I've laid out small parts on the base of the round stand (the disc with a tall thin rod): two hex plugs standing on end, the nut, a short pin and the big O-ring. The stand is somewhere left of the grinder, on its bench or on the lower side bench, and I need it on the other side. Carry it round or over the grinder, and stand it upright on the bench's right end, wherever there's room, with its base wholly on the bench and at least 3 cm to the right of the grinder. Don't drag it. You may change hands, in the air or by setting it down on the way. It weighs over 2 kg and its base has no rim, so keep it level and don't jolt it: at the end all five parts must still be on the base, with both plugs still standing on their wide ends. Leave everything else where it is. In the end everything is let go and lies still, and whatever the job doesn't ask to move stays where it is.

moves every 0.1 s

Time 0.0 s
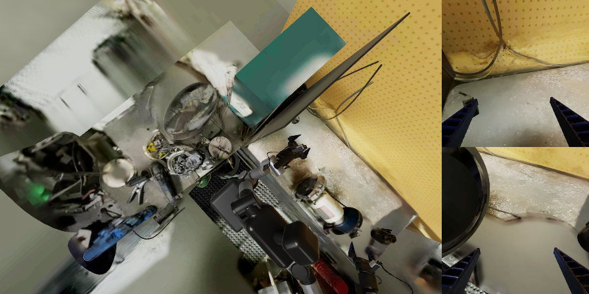C588 R724808108526558577595500468104e642755041 L639807276580525554556500417103e545832207

L495503499501501499461
L489506499501501498461
L477513499502501497474e456504497
L470516497503502496492e441502493
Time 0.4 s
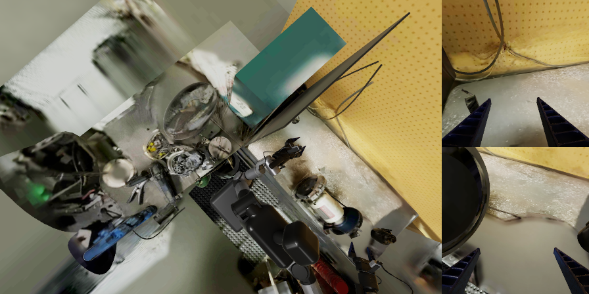C588 R724808108526558577595500468104e642755041 L633810275583520552554500416066e536833205

L473519496502502498500
L474516495502500497500
L470515495502499496500
L467519494502499496500e450490479
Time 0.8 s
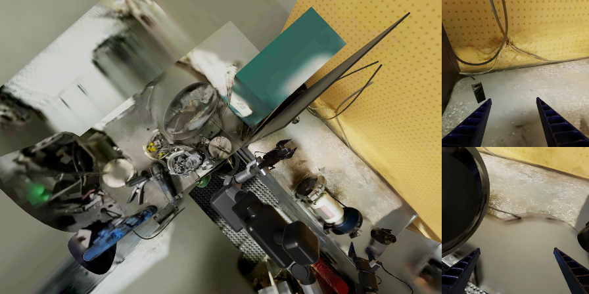C588 R724808108526558577595500468104e642755041 L623816272584515552553500415065e520833198

L478512497e463490491
L479514492501500499500
L474512490501499497500
L467518490501498498500
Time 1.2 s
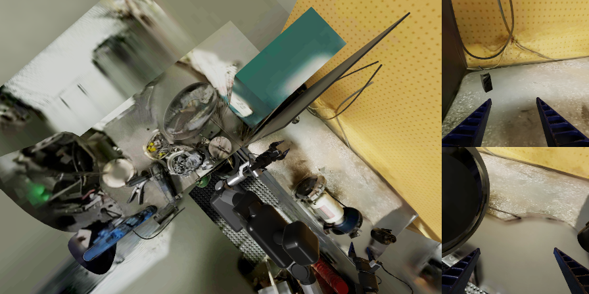C588 R724808108526558577595500468104e642755041 L611822270584509554554500416065e504828190

L480511493
L480511492501498499500
L474511489501496498500
L468516487500496498500
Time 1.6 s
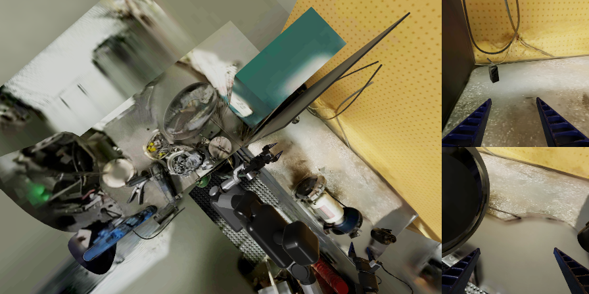C588 R724808108526558577595500468104e642755041 L601826266582505558558500418065e494822181

L480509491
L479510491501497500500
L472509488501495499500
L467512485500494499500
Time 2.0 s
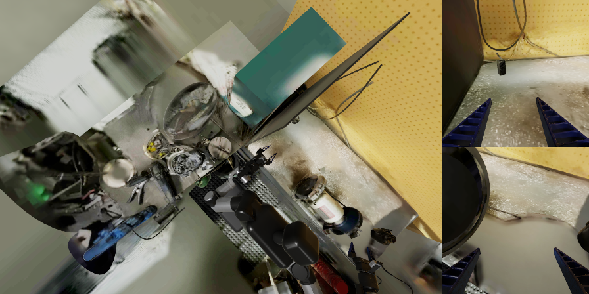C588 R724808108526558577595500468104e642755041 L590829262578503562562500422065e487815174

L480507490500497499500
L479506490500496500500
L471505489501494500500
L466507486500493499500
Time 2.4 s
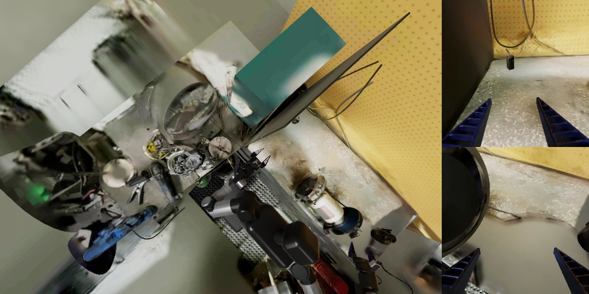C588 R724808108526558577595500468104e642755041 L580831258573501568568500427065e482807166

L480505490500496499500
L479505491500496500500
L471502490500494500500
L464505487499492501500
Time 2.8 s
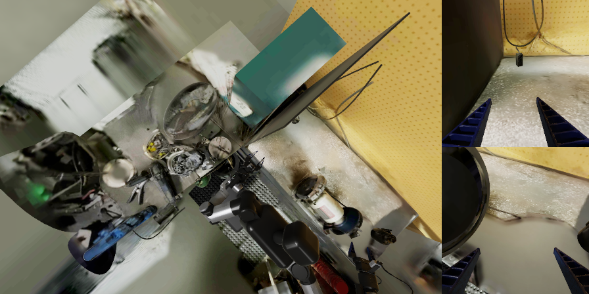C588 R724808108526558577595500468104e642755041 L569832254568500573573500432065e480799159

L478503491500495500500
L478502493500494500500
L469501493499492500500
L463501491499491501500
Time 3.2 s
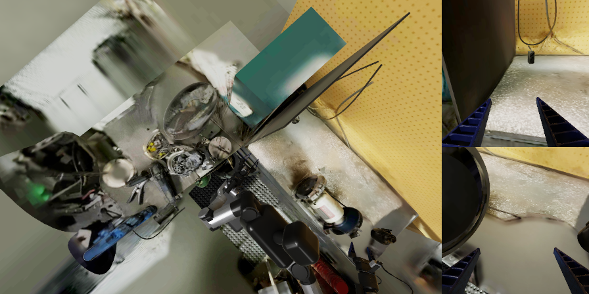C588 R724808108526558577595500468104e642755041 L559832251562500579579500438065e480793153

L477501494499495501500
L477501496499494500500
L469498497500491500500
L462500496499490501500
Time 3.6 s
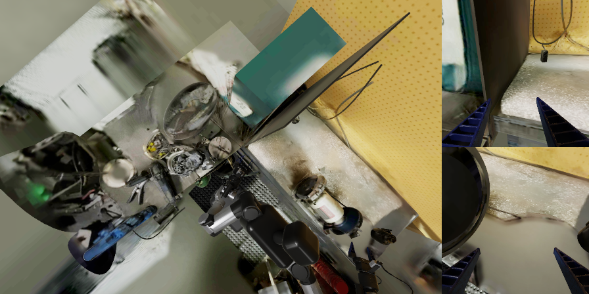C588 R724808108526558577595500468104e642755041 L546831248552500586586500448065e481786146

L475500497499494501500
L475499500499493501500
L467497502499490500500
L462496502499489500500e501485494
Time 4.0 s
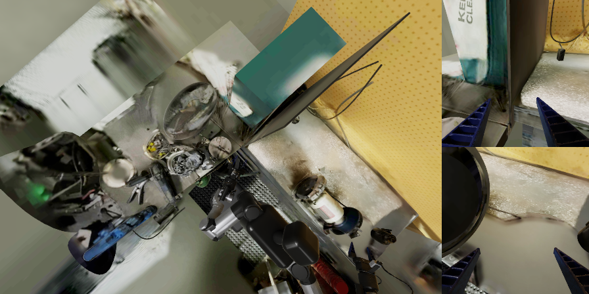C588 R724808108526558577595500468104e642755041 L534831249541502591591499459065e483781142

L476498501500494501500e497489501
L478500502499494501500
L469499504499491501500
L462498505499489501500
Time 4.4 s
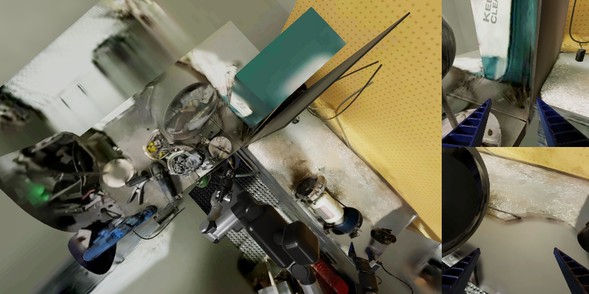C588 R724808108526558577595500468104e642755041 L522830250530503595595500470065e484777140

L475499503499493500500e498492500
L476500503498493501500e497492502
L472501504498491501500
L471499505499491500500
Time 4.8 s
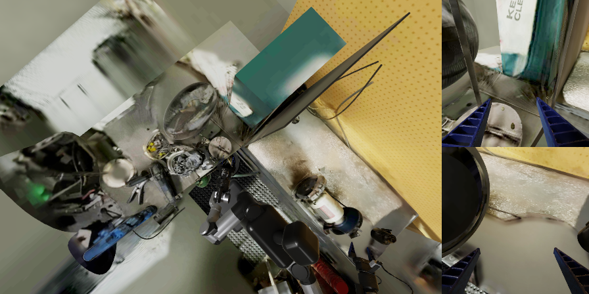C588 R724808108526558577595500468104e642755041 L511830251518506598598500482065e484775139

L476499505499492500500e499496501
L479501504499493501500e496495504
L486501502499496500500
L488501502499497500500
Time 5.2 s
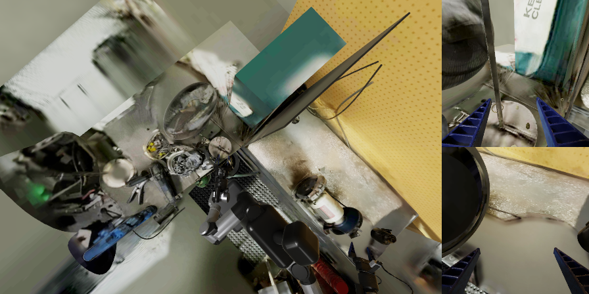C588 R724808108526558577595500468104e642755041 L503830253510507599600499490065e484774139

L488500502499497501500
L491500502499497501500
L492500501500497500500e493495508
L493500502500497500500e491494511
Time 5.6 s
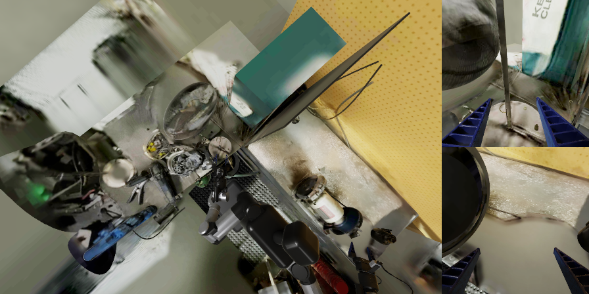C588 R724808108526558577595500468104e642755041 L499830254505508600600500495065e483773140

L494503501
L494501500499498500500
L495500500
Le498498503
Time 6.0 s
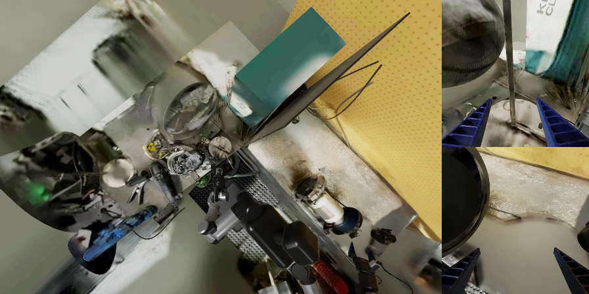C588 R724808108526558577595500468104e642755041 L497831254503509600600500497065e482772141

Le497499504
hold
hold
hold
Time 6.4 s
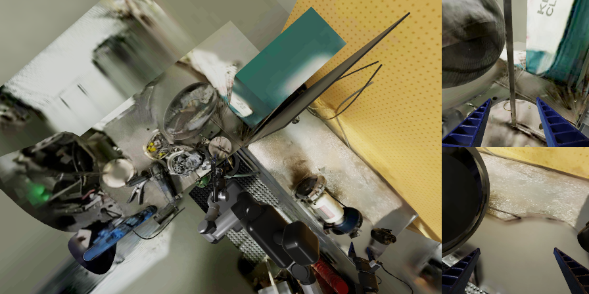C588 R724808108526558577595500468104e642755041 L497831254503509600600500497065e481772142

L500510511502497500483
L499521522503494500483
L500516518502496499490
L499515519502496499500e496526517
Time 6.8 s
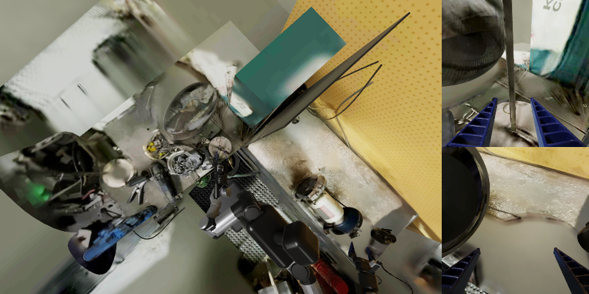C588 R724808108526558577595500468104e642755041 L497837261497506600600500503049e482785144

L496520524503495500500e496532524
L502515519502498499500
L499511514501498500487
L498511516501498501487
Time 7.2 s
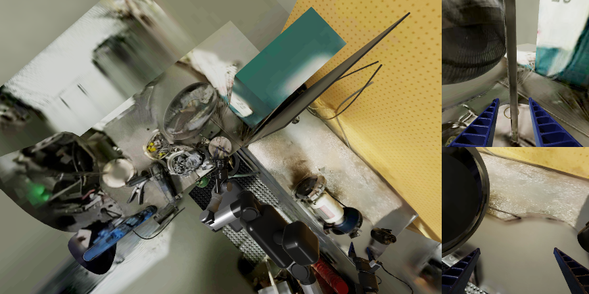C588 R724808108526558577595500468104e642755041 L497842268493504600600500507040e481794151

L499509514501499500460e496511517
L498506510500499500463e494504515
L499503505499500500477
L500502502500500500490
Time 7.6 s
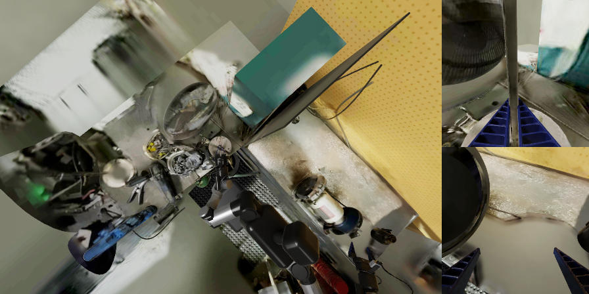C588 R724808108526558577595500468104e642755041 L496844271492503600600500508012e480796155

L500500501500500500490
L500499501500500500489
L501493503501500500490
L501487504502500500490
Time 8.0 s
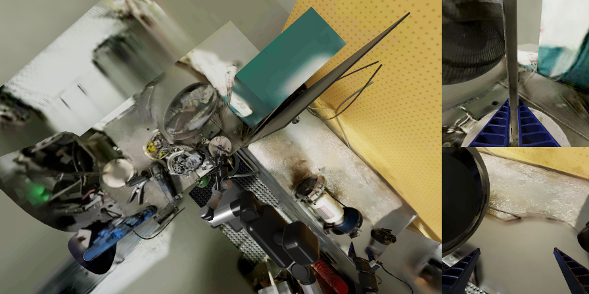C588 R724808108526558577595500468104e642755041 L496844271491504600600500509012e480795155

L502477505502501500490
L503468505503502500490
L504456509505504501490
L506448513506506502490
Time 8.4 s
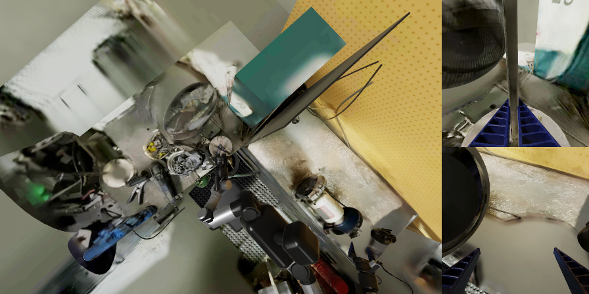C588 R724808108526558577595500468104e642755041 L498837272496506600600499504012e478789155

L510444515506510501490
L512443515505513500490
L512443509505516502490
L511444503505516502490
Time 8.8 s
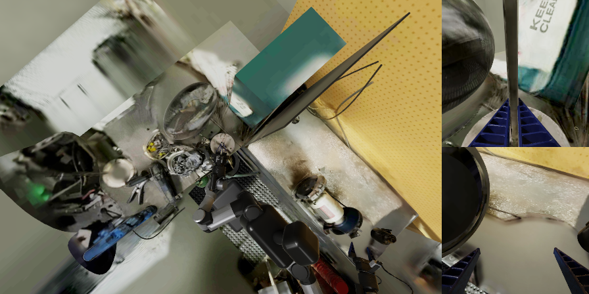C588 R724808108526558577595500468104e642755041 L502820275515505599599498485012e473771157

L508451489504515502490
L507454478505516502490
L509464473505515501490
L512472472505513501490e509467498
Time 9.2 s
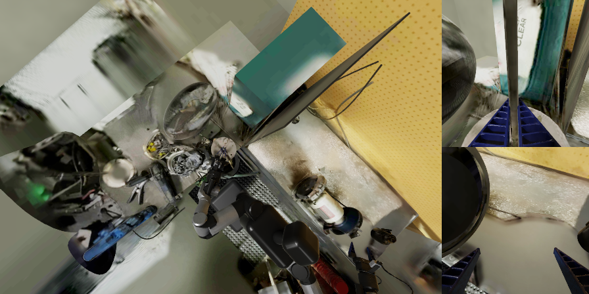C588 R724808108526558577595500468104e642755041 L506808264536505593593499464012e474750159

L513479473504511500490e509476496
L516484474503512499490
L521487474503513499490
L523490476503513498490
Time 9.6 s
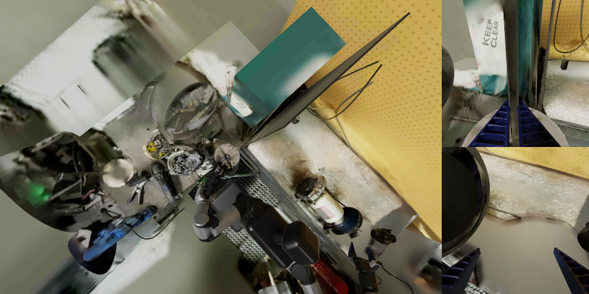C588 R724808108526558577595500468104e642755041 L513806253552506585585500448012e476742160

L525492478504513498490
L528494479504513498490e499502501
L528493481503512497490e498503501
L529493483503513497490
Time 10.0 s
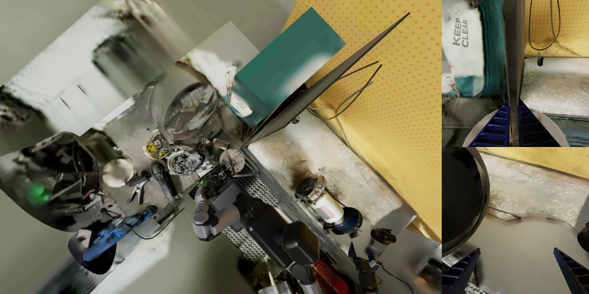C588 R724808108526558577595500468104e642755041 L523808243566506575575500434012e476742162

L533494483503514497490
L534495484503513496490
L535494486503513496490
L539493488503513496490
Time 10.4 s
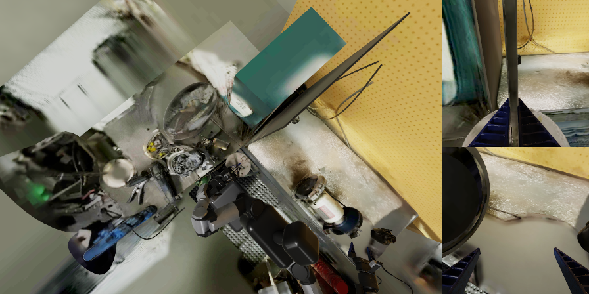C588 R724808108526558577595500468104e642755041 L535811237579506561562500421012e473744167

L540494488503513496490e493512510
L526492493503508496490
L527491498502507496490
L535493499502510496490
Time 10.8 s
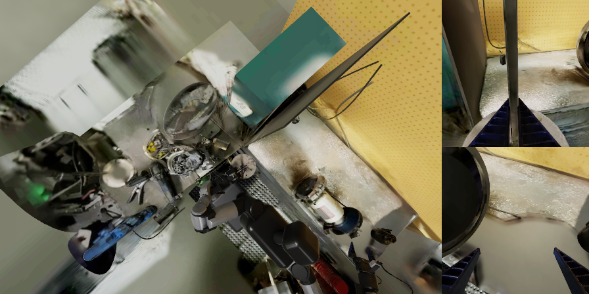C588 R724808108526558577595500468104e642755041 L545814234585507552552500414012e471747171

L544490498503512495490
L532486499504508495490
L529487505503506496490
L535489510502507496490
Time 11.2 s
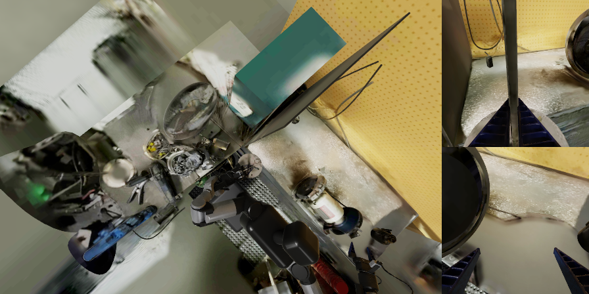C588 R724808108526558577595500468104e642755041 L557816235590507543543500410011e469752178

L542485511503508495490
L531482506503506494490
L528483510503504495490
L532485516503503496490
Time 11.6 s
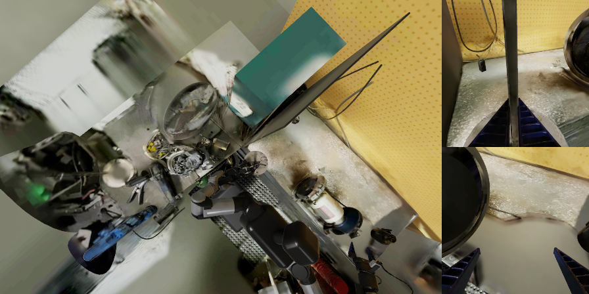C588 R724808108526558577595500468104e642755041 L567816240592507538538499408012e468759185

L538481518504504495490
L529479510503504494490
L527480512503503495490
L531483518503501495490e502533511
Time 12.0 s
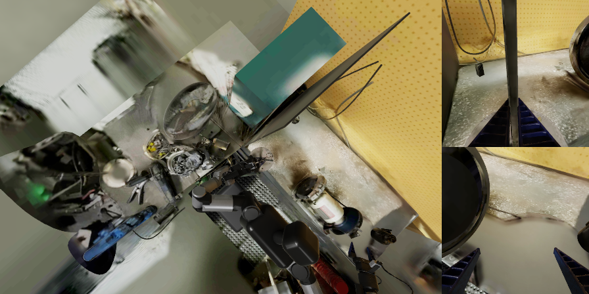C588 R724808108526558577595500468104e642755041 L578816247593507536536499407011e468768192

L536479521504501495490e505540513
L525479513503501494490
L525480511503500495490
L531482516503498495490
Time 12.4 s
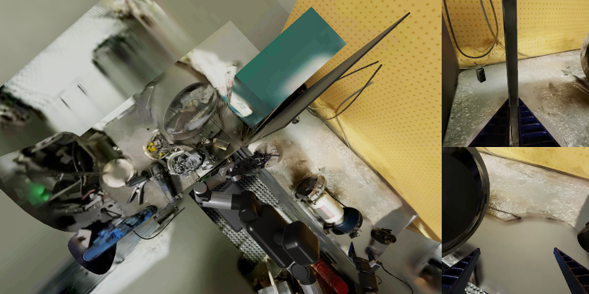C588 R724808108526558577595500468104e642755041 L587816254592507538538500408011e470782195

L537479517504498495490
L528476509503499494490
L528477507503500494490
L533478507503500495490
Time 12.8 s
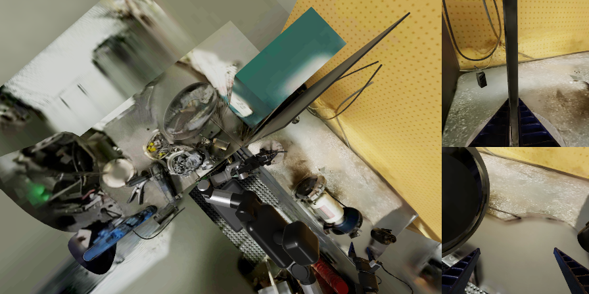C588 R724808108526558577595500468104e642755041 L598816260591507541541499409011e476799197

L533475507504500494490
L527475506504499494490
L518479504504500495490
L515479503504501495490
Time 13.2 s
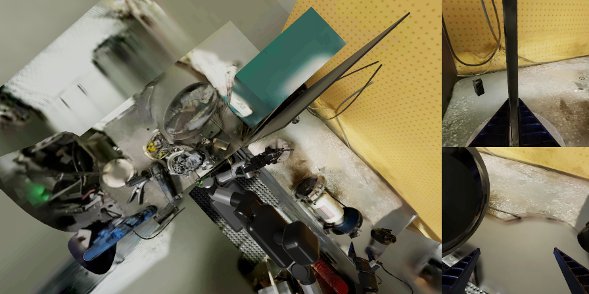C588 R724808108526558577595500468104e642755041 L606814262590506543543500410011e485811199

L515479502504501496490
L515478501503500495490
L513478501503500495490
L511478501504501495490
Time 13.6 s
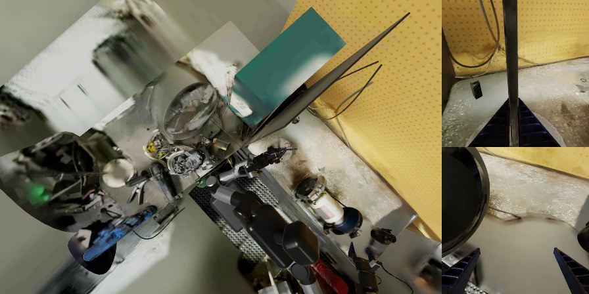C588 R724808108526558577595500468104e642755041 L610814263590506543543499410011e489815201

L510479501504501495490
L511479501504501495490
L511478501503501495490
L508478501504501495490
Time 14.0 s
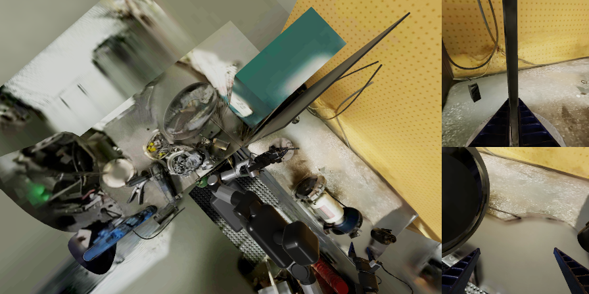C588 R724808108526558577595500468104e642755041 L613814264590506543543500410011e491817202

L505479500504500496490
L503480499504500496490
L503478498503501495490
L504476498504501494490
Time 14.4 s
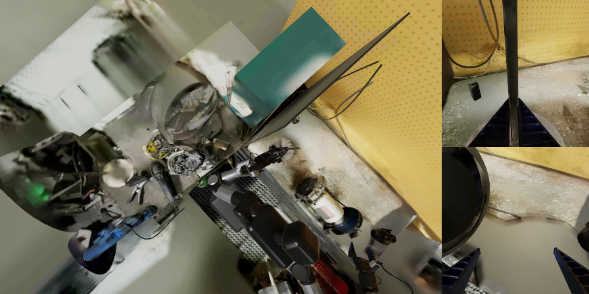C588 R724808108526558577595500468104e642755041 L613814264590507543543500410011e492817202

L504476498504501494490
L503477498504501495490
L503477498504501495490
L503477498504501495490
L503477499504501495490
L504475499504501495490
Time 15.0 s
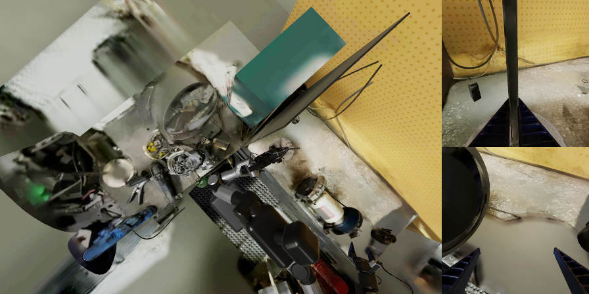C588 R724808108526558577595500468104e642755041 L613814264590506543543500410011e492817203

L505473499504501495490
L509469499504500495490
L511466500504500494490
L514462500504501494490
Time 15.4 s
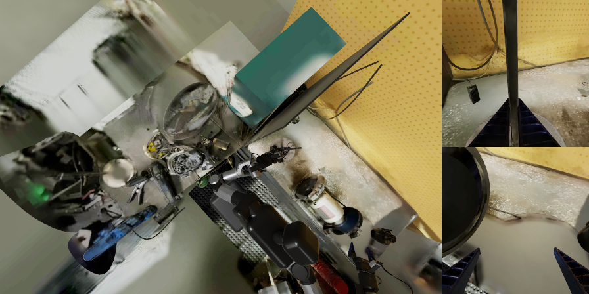C588 R724808108526558577595500468104e642755042 L616812264590507543543499410011e495819204

L515461500505500495490
R506494505500501501460 L518458500505500494490
R512488509499502502460 L521455500505500494490
R516482514499502501468 L523453500505500494490
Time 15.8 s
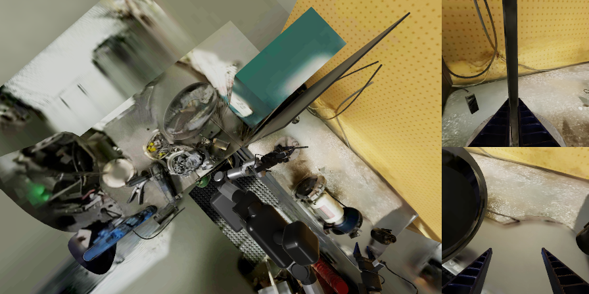C588 R726806110526559576594501466070e644754043 L621806265589507544544500410011e503823208

R517481514499502501487 L525452499504500494490
R518480517500502502500 L529451497504501494490
R519478520500502502500 L531448496505501494490
R519476523500501502500 L531448497504501494490
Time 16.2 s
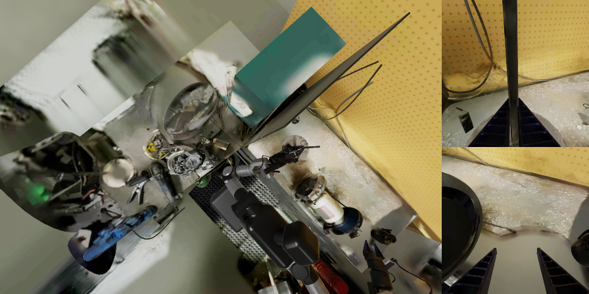C588 R733798117527560575593504463058e651749049 L632796266589506545545500411011e518826216

R519475525500501502500 L531450498504501495490
R517475526501502502500 L531449498504501495490
R514475528 L530449497504501494490
R511475530501500501500 L530449495504502494490
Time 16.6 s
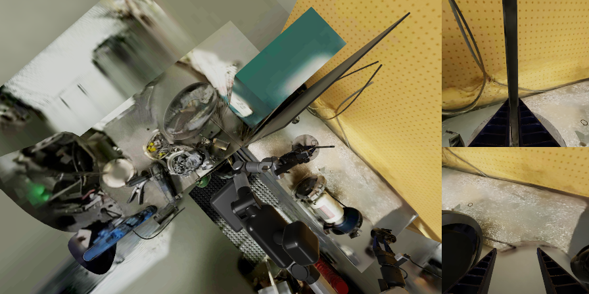C588 R740788128526561575592507462058e659745058 L644784266589506545545500411011e535822226

R509475532501500502500 L530450495503502495490
R506475533502499501500 L529449495503502495490e544481514
R503475534502498501500 L528448494503502494490e542479511
R498476534503497501500 L528448493503503494490
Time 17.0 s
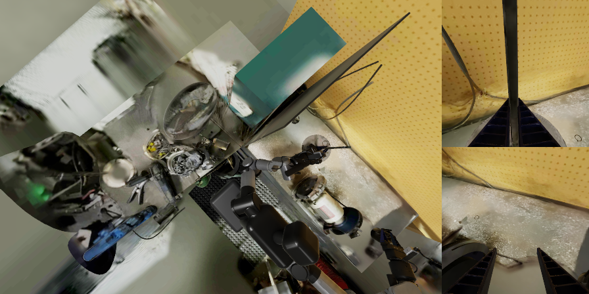C588 R742777144523560577593511464058e665741069 L658771264591506542542500409011e552814232

R495475535503497500500 L528449492503503494490
R492475533503497499500 L527449490503504494490
R488474534503495499500 L526449487503505495490
R485475532504495499500 L525448485503506495490
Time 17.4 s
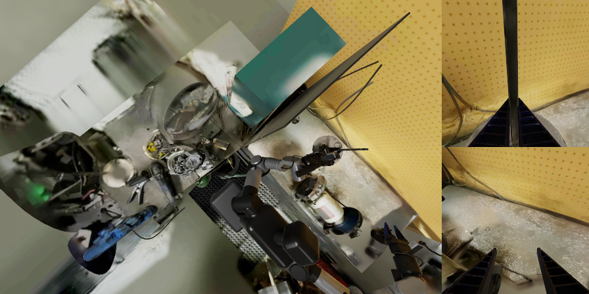C588 R738767158519556580595512469058e667738075 L669760261593506537537500407011e564804236

R483475531504495498500 L524447484503507494490
R481476530504494498500 L522448481502508494490
R479475530504493498500 L521447479502509494490
R478475528504494498500 L520447476502510494490
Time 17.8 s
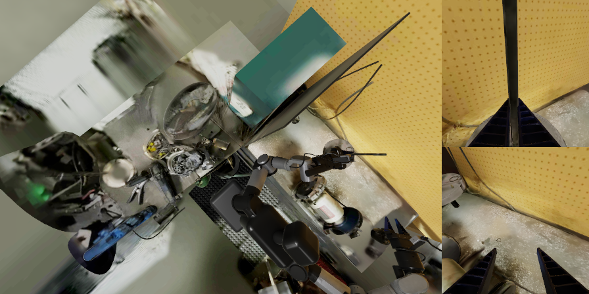C588 R730758170514551585597511478058e668735078 L679749254596507525525500403011e572793237

R477475528504494498500 L519447475502510493490
R476476528504493498500 L517447473502510493490
R476476528504493498500 L516448472502510494490
R475475527504493497500 L515448470502511494490
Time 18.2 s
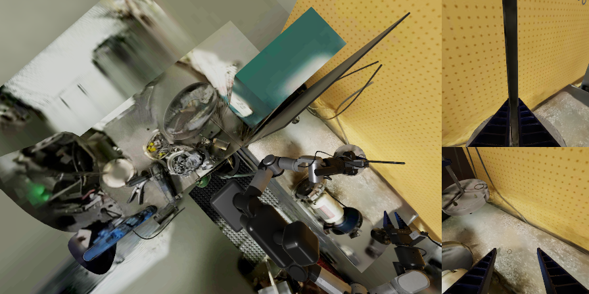C588 R721748181507546588599509488058e668733081 L688738244599507511511500401011e579783236

R474475527505493497500 L513448469501511493490
R474475526505493498500 L512449468501510493490
R474476526505494498500 L511449468501510493490
R475475526505494497500 L511449467501510494490
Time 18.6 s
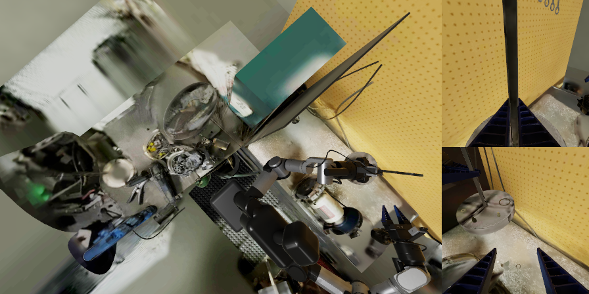C588 R710738192500540592600506497058e667730085 L694728233600506497497500400011e585772233

R474475526505493497500 L510449467500509494490
R475475526505493497500 L509449468500508493490
R477476525506494497500 L509450467500508493490
R481480521505495498500 L507455472500506494490
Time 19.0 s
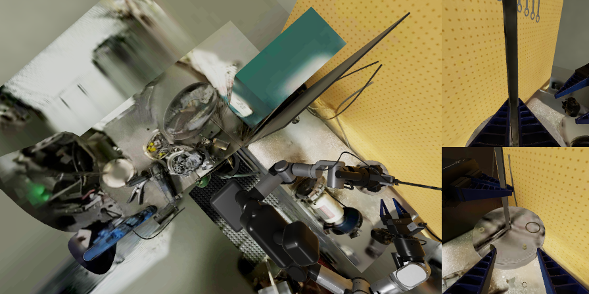C588 R701729202493533594600502507058e667728090 L700718221599506486486500401011e590762228

R483484518504496498500 L505457476500505494490
R489487513503498499500 L502463483500503494490
R492491509502498499500 L499467487499502494490
R496495504 L497471491499501494490
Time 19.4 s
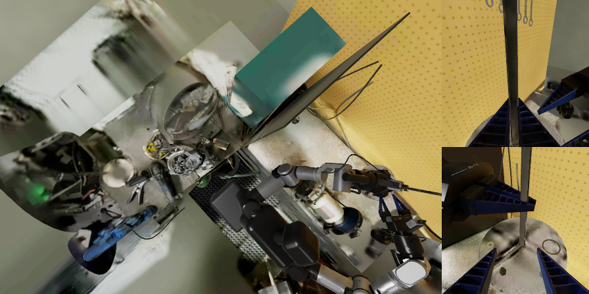C588 R697725207491530595600500510058e667727093 L702713217598507483483500401011e592756224

R498497501 L496473493500501493490
R500499500 L495474495500501493490
L495475495500501494490
L494476495500501494490
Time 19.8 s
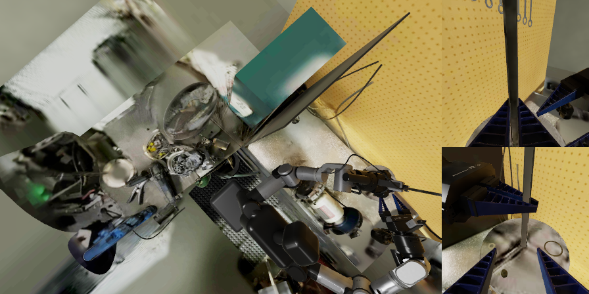C588 R696724207490530595599500510058e667727093 L703713217598506483483500401011e592756224

L494475495500501494490
L494475495500501494490
L494475495500501494490
L494475495500501494490
R503504514 L494475495500501494490
R505507525 L494475495500501494490
R504510526 L494475495499501494490
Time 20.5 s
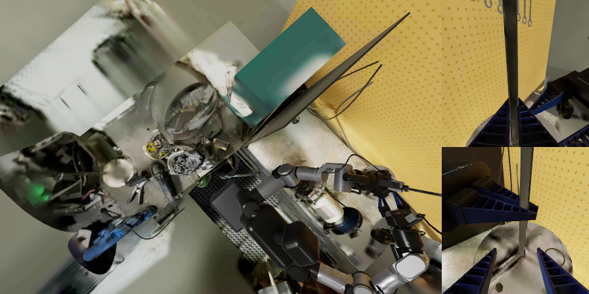C588 R697726213490530595599500510058e668727098 L703713216598506483482500402011e592756224

R504505515 L494474495499501494490
R502504512500500500477 L494474496500501494490
R502503513500500500477 L494474496500501493490
R501505513500500500488 L494474495500500493490
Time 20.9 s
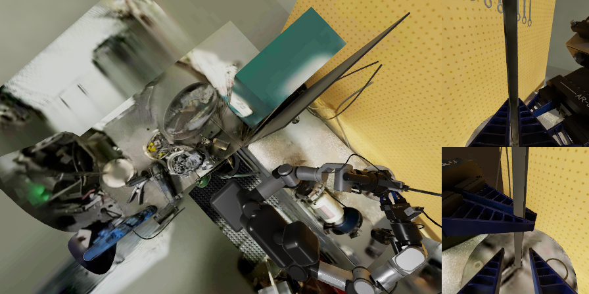C588 R698728218490530595599500510036e668727103 L703713216598506482482500402011e592755224

R501503509 L494474495499500493490
R500503507 L494475495500501494490
R500502506 L494476495500501494490
R500502505500500501464 L494476496500501494490
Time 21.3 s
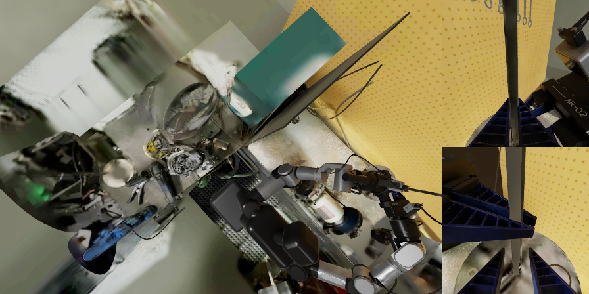C588 R698729222490529595599500510035e668728106 L703713216598506483483500402011e592756224

R500501505500500501464 L494475495500501494490
R500502505500500500479 L494475495500501494490
R500502506500500500489 L494475495499501494490
R500501505500500500489 L494475494499501494490
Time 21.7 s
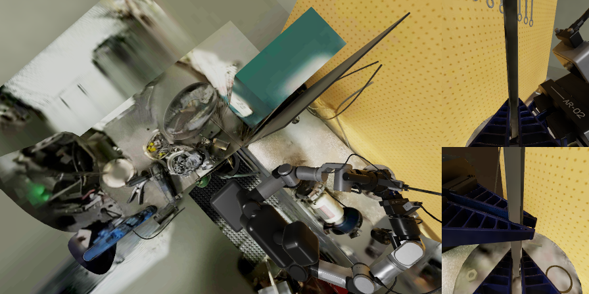C588 R698729224490529595599500510012e668728108 L703713218598506484483500401011e592756224

R500501503500500500489 L494474492499501494490
L494474491500502494490
L494474490500502494490
L494474490500502494490
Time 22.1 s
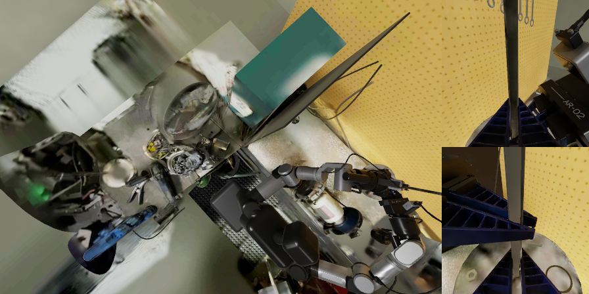C588 R698729224490529595599500510012e668728108 L703713218598506484484500401012e592756224

L493474490500502493490
L493474490500502494490
L494474490500502494490
L494474490499502494490
L494474490499502494490
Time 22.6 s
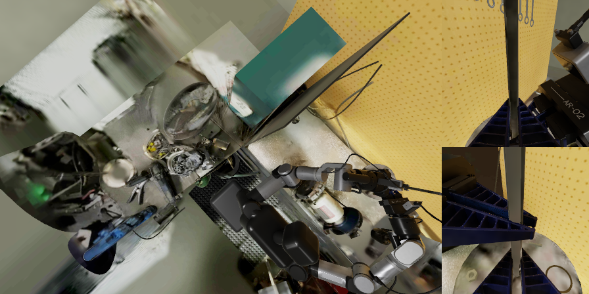C588 R698729224490529595599500511012e668728108 L703713218598506484484500401012e592755224

L494474490500502494490
R500494501501500500490 L493472490500502494536
R500488501503500500490 L493470490500502494536
R503484498504501500490 L487477494500501496527
R506476494506502500490 L483488504499500499509
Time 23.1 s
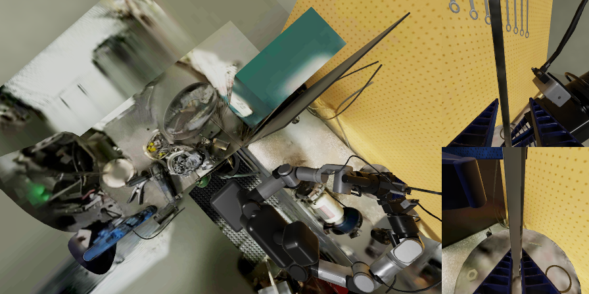C588 R699733223490532594599501511012e669729108 L699704215598500482482501402046e591753225

R510477489506502500490 L475483507
R512480485506503500490 L470481506
R509481489505502500490 L477484504
R513483485505503500490 L482488502
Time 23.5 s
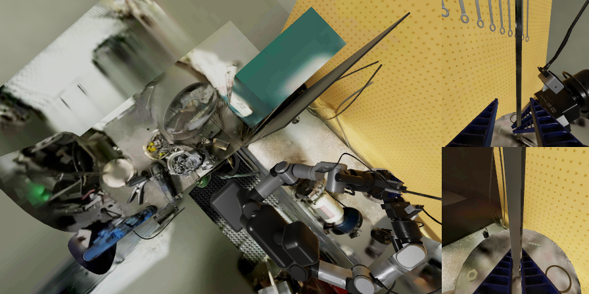C588 R704733218492532595600501508012e669729104 L689698218598500482482501402047e588751228

R518485478505503500490 L483490502
R516483482505503500490 L488491502
R515483483505503500490 L496496500
R515483479505503500490
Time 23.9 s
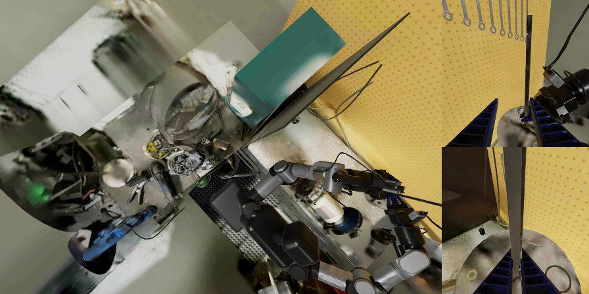C588 R711735210495532595600501505012e670731100 L686696218598500482482501402047e586751229

R521483474505504500490
R521483474505504499490
R521484473505504499490
R522485471505505500490
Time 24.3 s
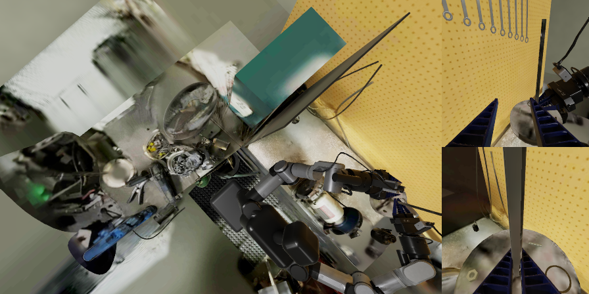C588 R720736198500532595600500500012e671732095 L686696218598500482482501402047e586751229

R515483482505503500490
R513483482505503499490
R515483478505503500490
R520485471505504500490
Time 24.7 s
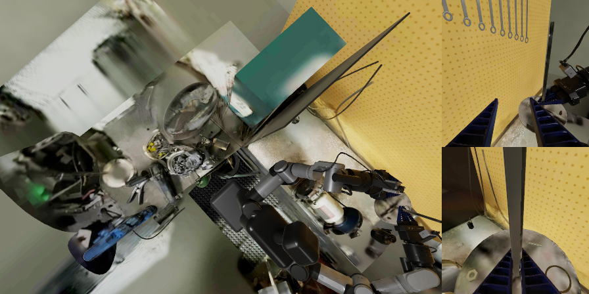C588 R725737190503532595600500496012e671733092 L686696218598500482482501402047e586751229

R515484482505503499490
R513483482506503499490
R513484478506503500490
R519486470505504500490
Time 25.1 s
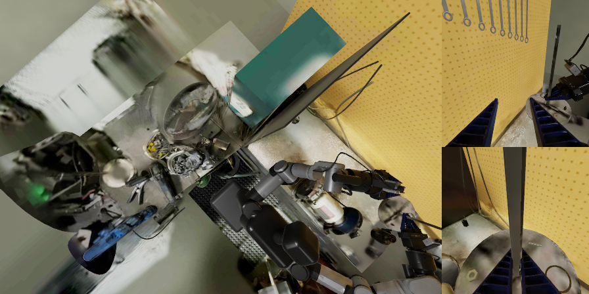C588 R733739179508532594600501491012e671735089 L686696218598500482482501402047e586751229

R514483480505503499490
R512485482506503499490
R512487478506503499490
R518489470505505499490
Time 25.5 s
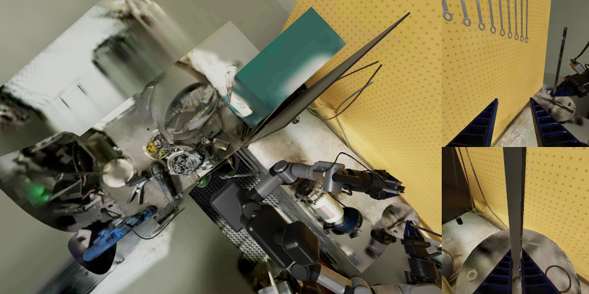C588 R739741169512532594599500487012e671737087 L686696218598500482482501402047e586751229

R513485481505503499490
R510488482505503499490
R511491478505503499490
R516495470505504499490
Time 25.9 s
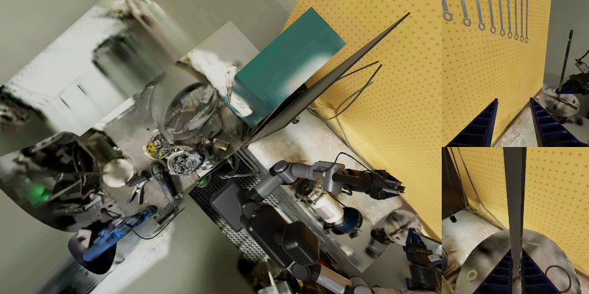C588 R745744159517532593598500482012e672738086 L686696218598500482482501402047e586751229

R511491481505503499490
R508492483505503499490
R507495479506503498490
R512500471505505498490
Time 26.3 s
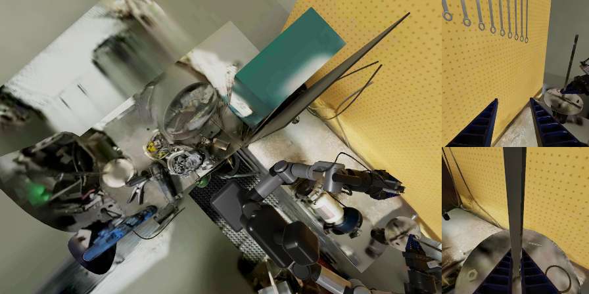C588 R749749149522532592597500477012e672741082 L686696218598500482482501402047e586751229

R508494483505503499490
R503495487505502499490
R503501481505503498490
R506507473504504499490
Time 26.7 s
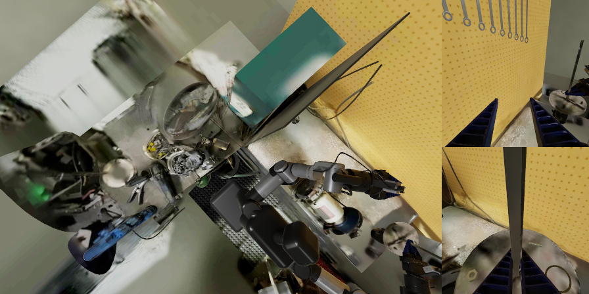C588 R752755139526532591596500473012e670743075 L686696218598500482482501402047e586751229

R504500485504502499490
R500501490505502499490
R499505486506503498490
R499514479504504499490
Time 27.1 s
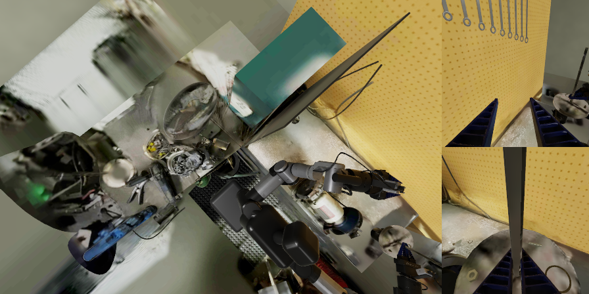C588 R752764132529531590595500469012e667744068 L686696218598500482482501402047e586751229

R499505488504502499490
R497503493505502499490
R497508492506502498490
R496518486503503499490
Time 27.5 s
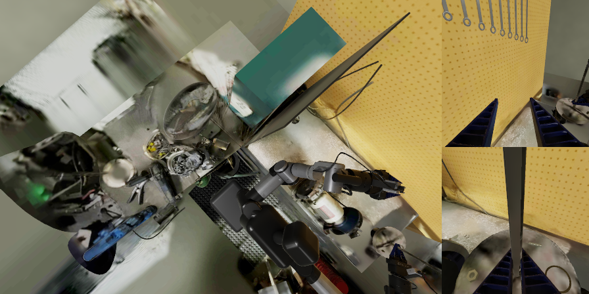C588 R751773126532531590594500466012e663745062 L686696218598500482482501402047e586751229

R498509491503503499490
R497505495505502499490
R496509496505501498490
R495521491503502499490
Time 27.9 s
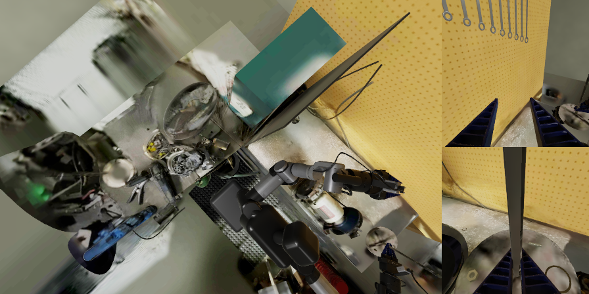C588 R749782123534530589594500465012e660746058 L686696218598500482482501402047e586751229

R498510494503502499490
R499506498504502499490
R498510499505502498490
R496521495503502499490
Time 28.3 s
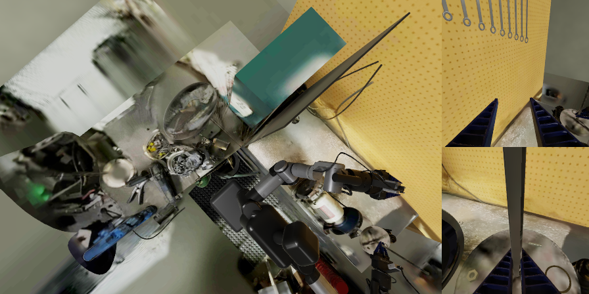C588 R747795119536530588593499462012e659747057 L686696218598500482482501402047e586751229

R498512497503501500490
R500509501504501499490
R499512502505501498490
R497523499503501499490
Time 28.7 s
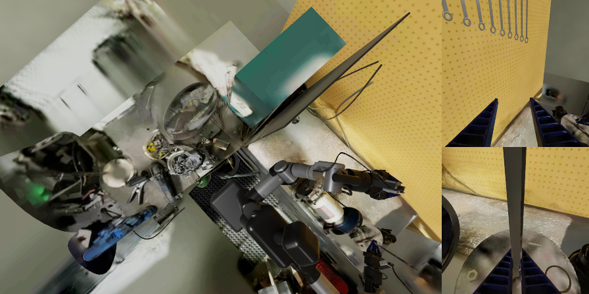C588 R745807117538530588592499461012e661748059 L686696218598500482482501402047e586751229

R498513500
R500509503504500499490
R501512504505500498490
R499523501503501499490
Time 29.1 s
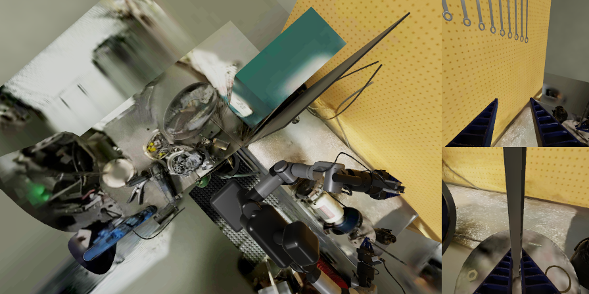C588 R744818116538530588592500460012e665752062 L686696218598500482482501402047e586751229

R501513499
R503510502503500499490
R505511505505500497490
R504516504503500498490
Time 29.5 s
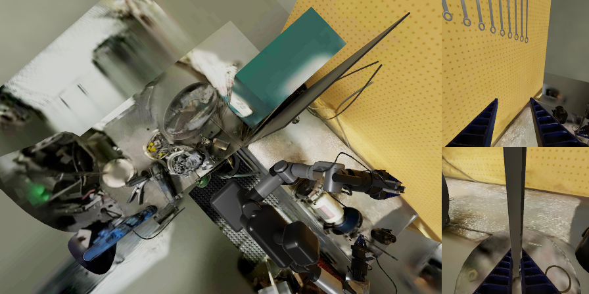C588 R743830116538530587592501460012e669758066 L686696218598500482482501402047e586751229

R503513501
R505504502503500498490
R506499504503500497490
R506496505503500497490
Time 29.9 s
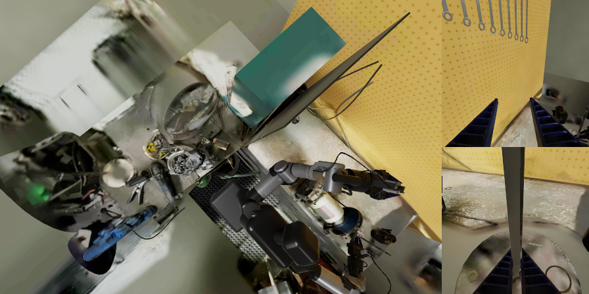C588 R742838115537532587592501460012e671764069 L686696218598500482482501402047e586751229

R507494505503501498490
R505496504503500498490
R504498503
R502500502501500499490
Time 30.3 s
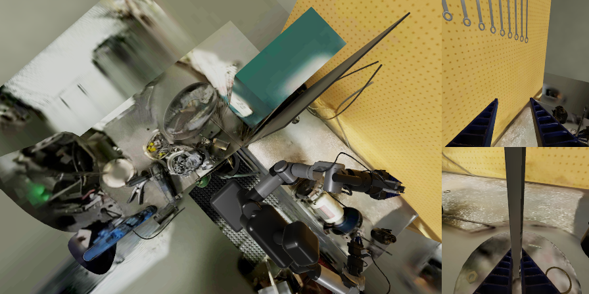C588 R743837116538529588592500460012e672766070 L686696218598500482482501402047e586751229

R502502502
R501504502
R500506501
R499506500499500501490
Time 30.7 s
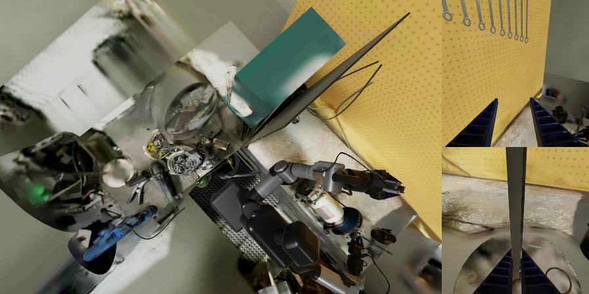C588 R744837116539527588592500460012e672768071 L686696218598500482482501402047e586751229

R499506500
R499506500
R498506500
R498506500
R498506499
R498506499
R498506499
R498506499
R498503499499500501540
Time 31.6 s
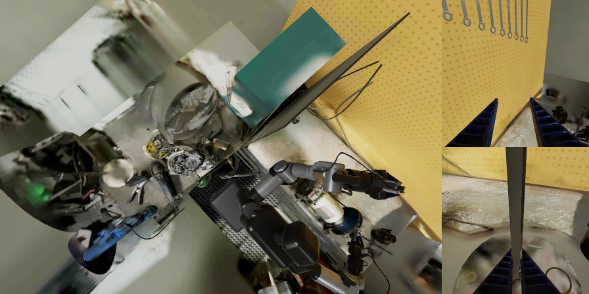C588 R744838117539528588591500460016e672767070 L686696218598500482482501402047e586751229

R498500499499500501540
R496492494499500501540
R494488488499500500521
R488477475500500500508
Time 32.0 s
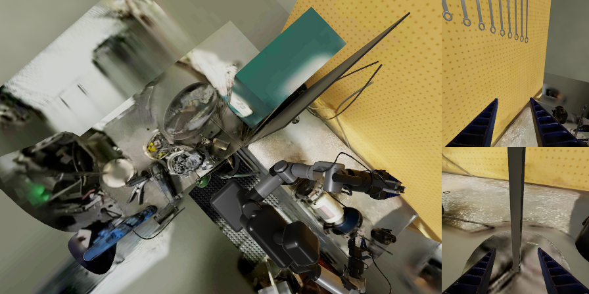C588 R742834113539529587591499460060e670763068 L686696218598500482482501402047e586751229

R482468465
R485469464
R487475472
R492487486
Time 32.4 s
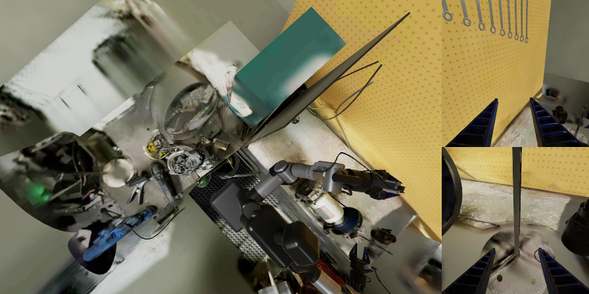C588 R737822100539529587591499459062e665755061 L686696218598500482482501402047e586751229

R497496496
R498501502
hold
hold
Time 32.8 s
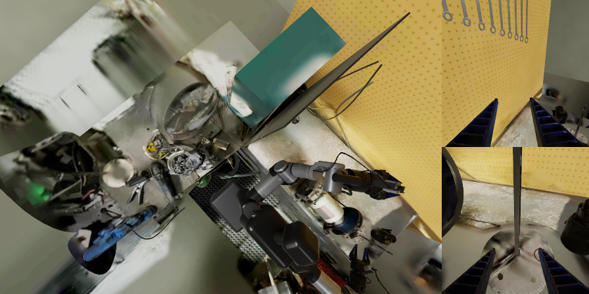C588 R737822100539529587591500460062e664754060 L686696218598500482482501402047e586751229

hold
hold
hold
hold
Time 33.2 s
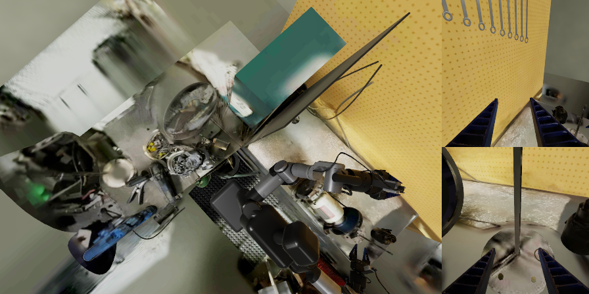C588 R737822100539529587591500460062e664754060 L686696218598500482482501402047e586751229

hold
hold
hold
hold
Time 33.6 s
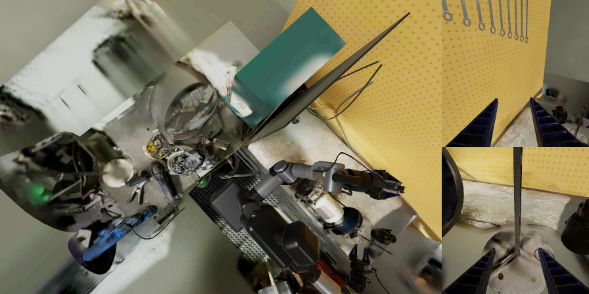C588 R737822100539529587591500460062e664754060 L686696218598500482482501402047e586751229

hold
hold
hold
hold
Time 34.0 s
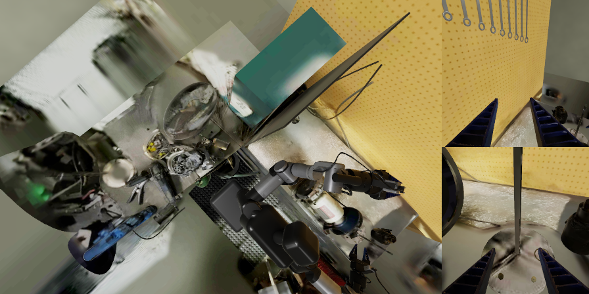C588 R737822100539529587591500460062e664754060 L686696218598500482482501402047e586751229

done
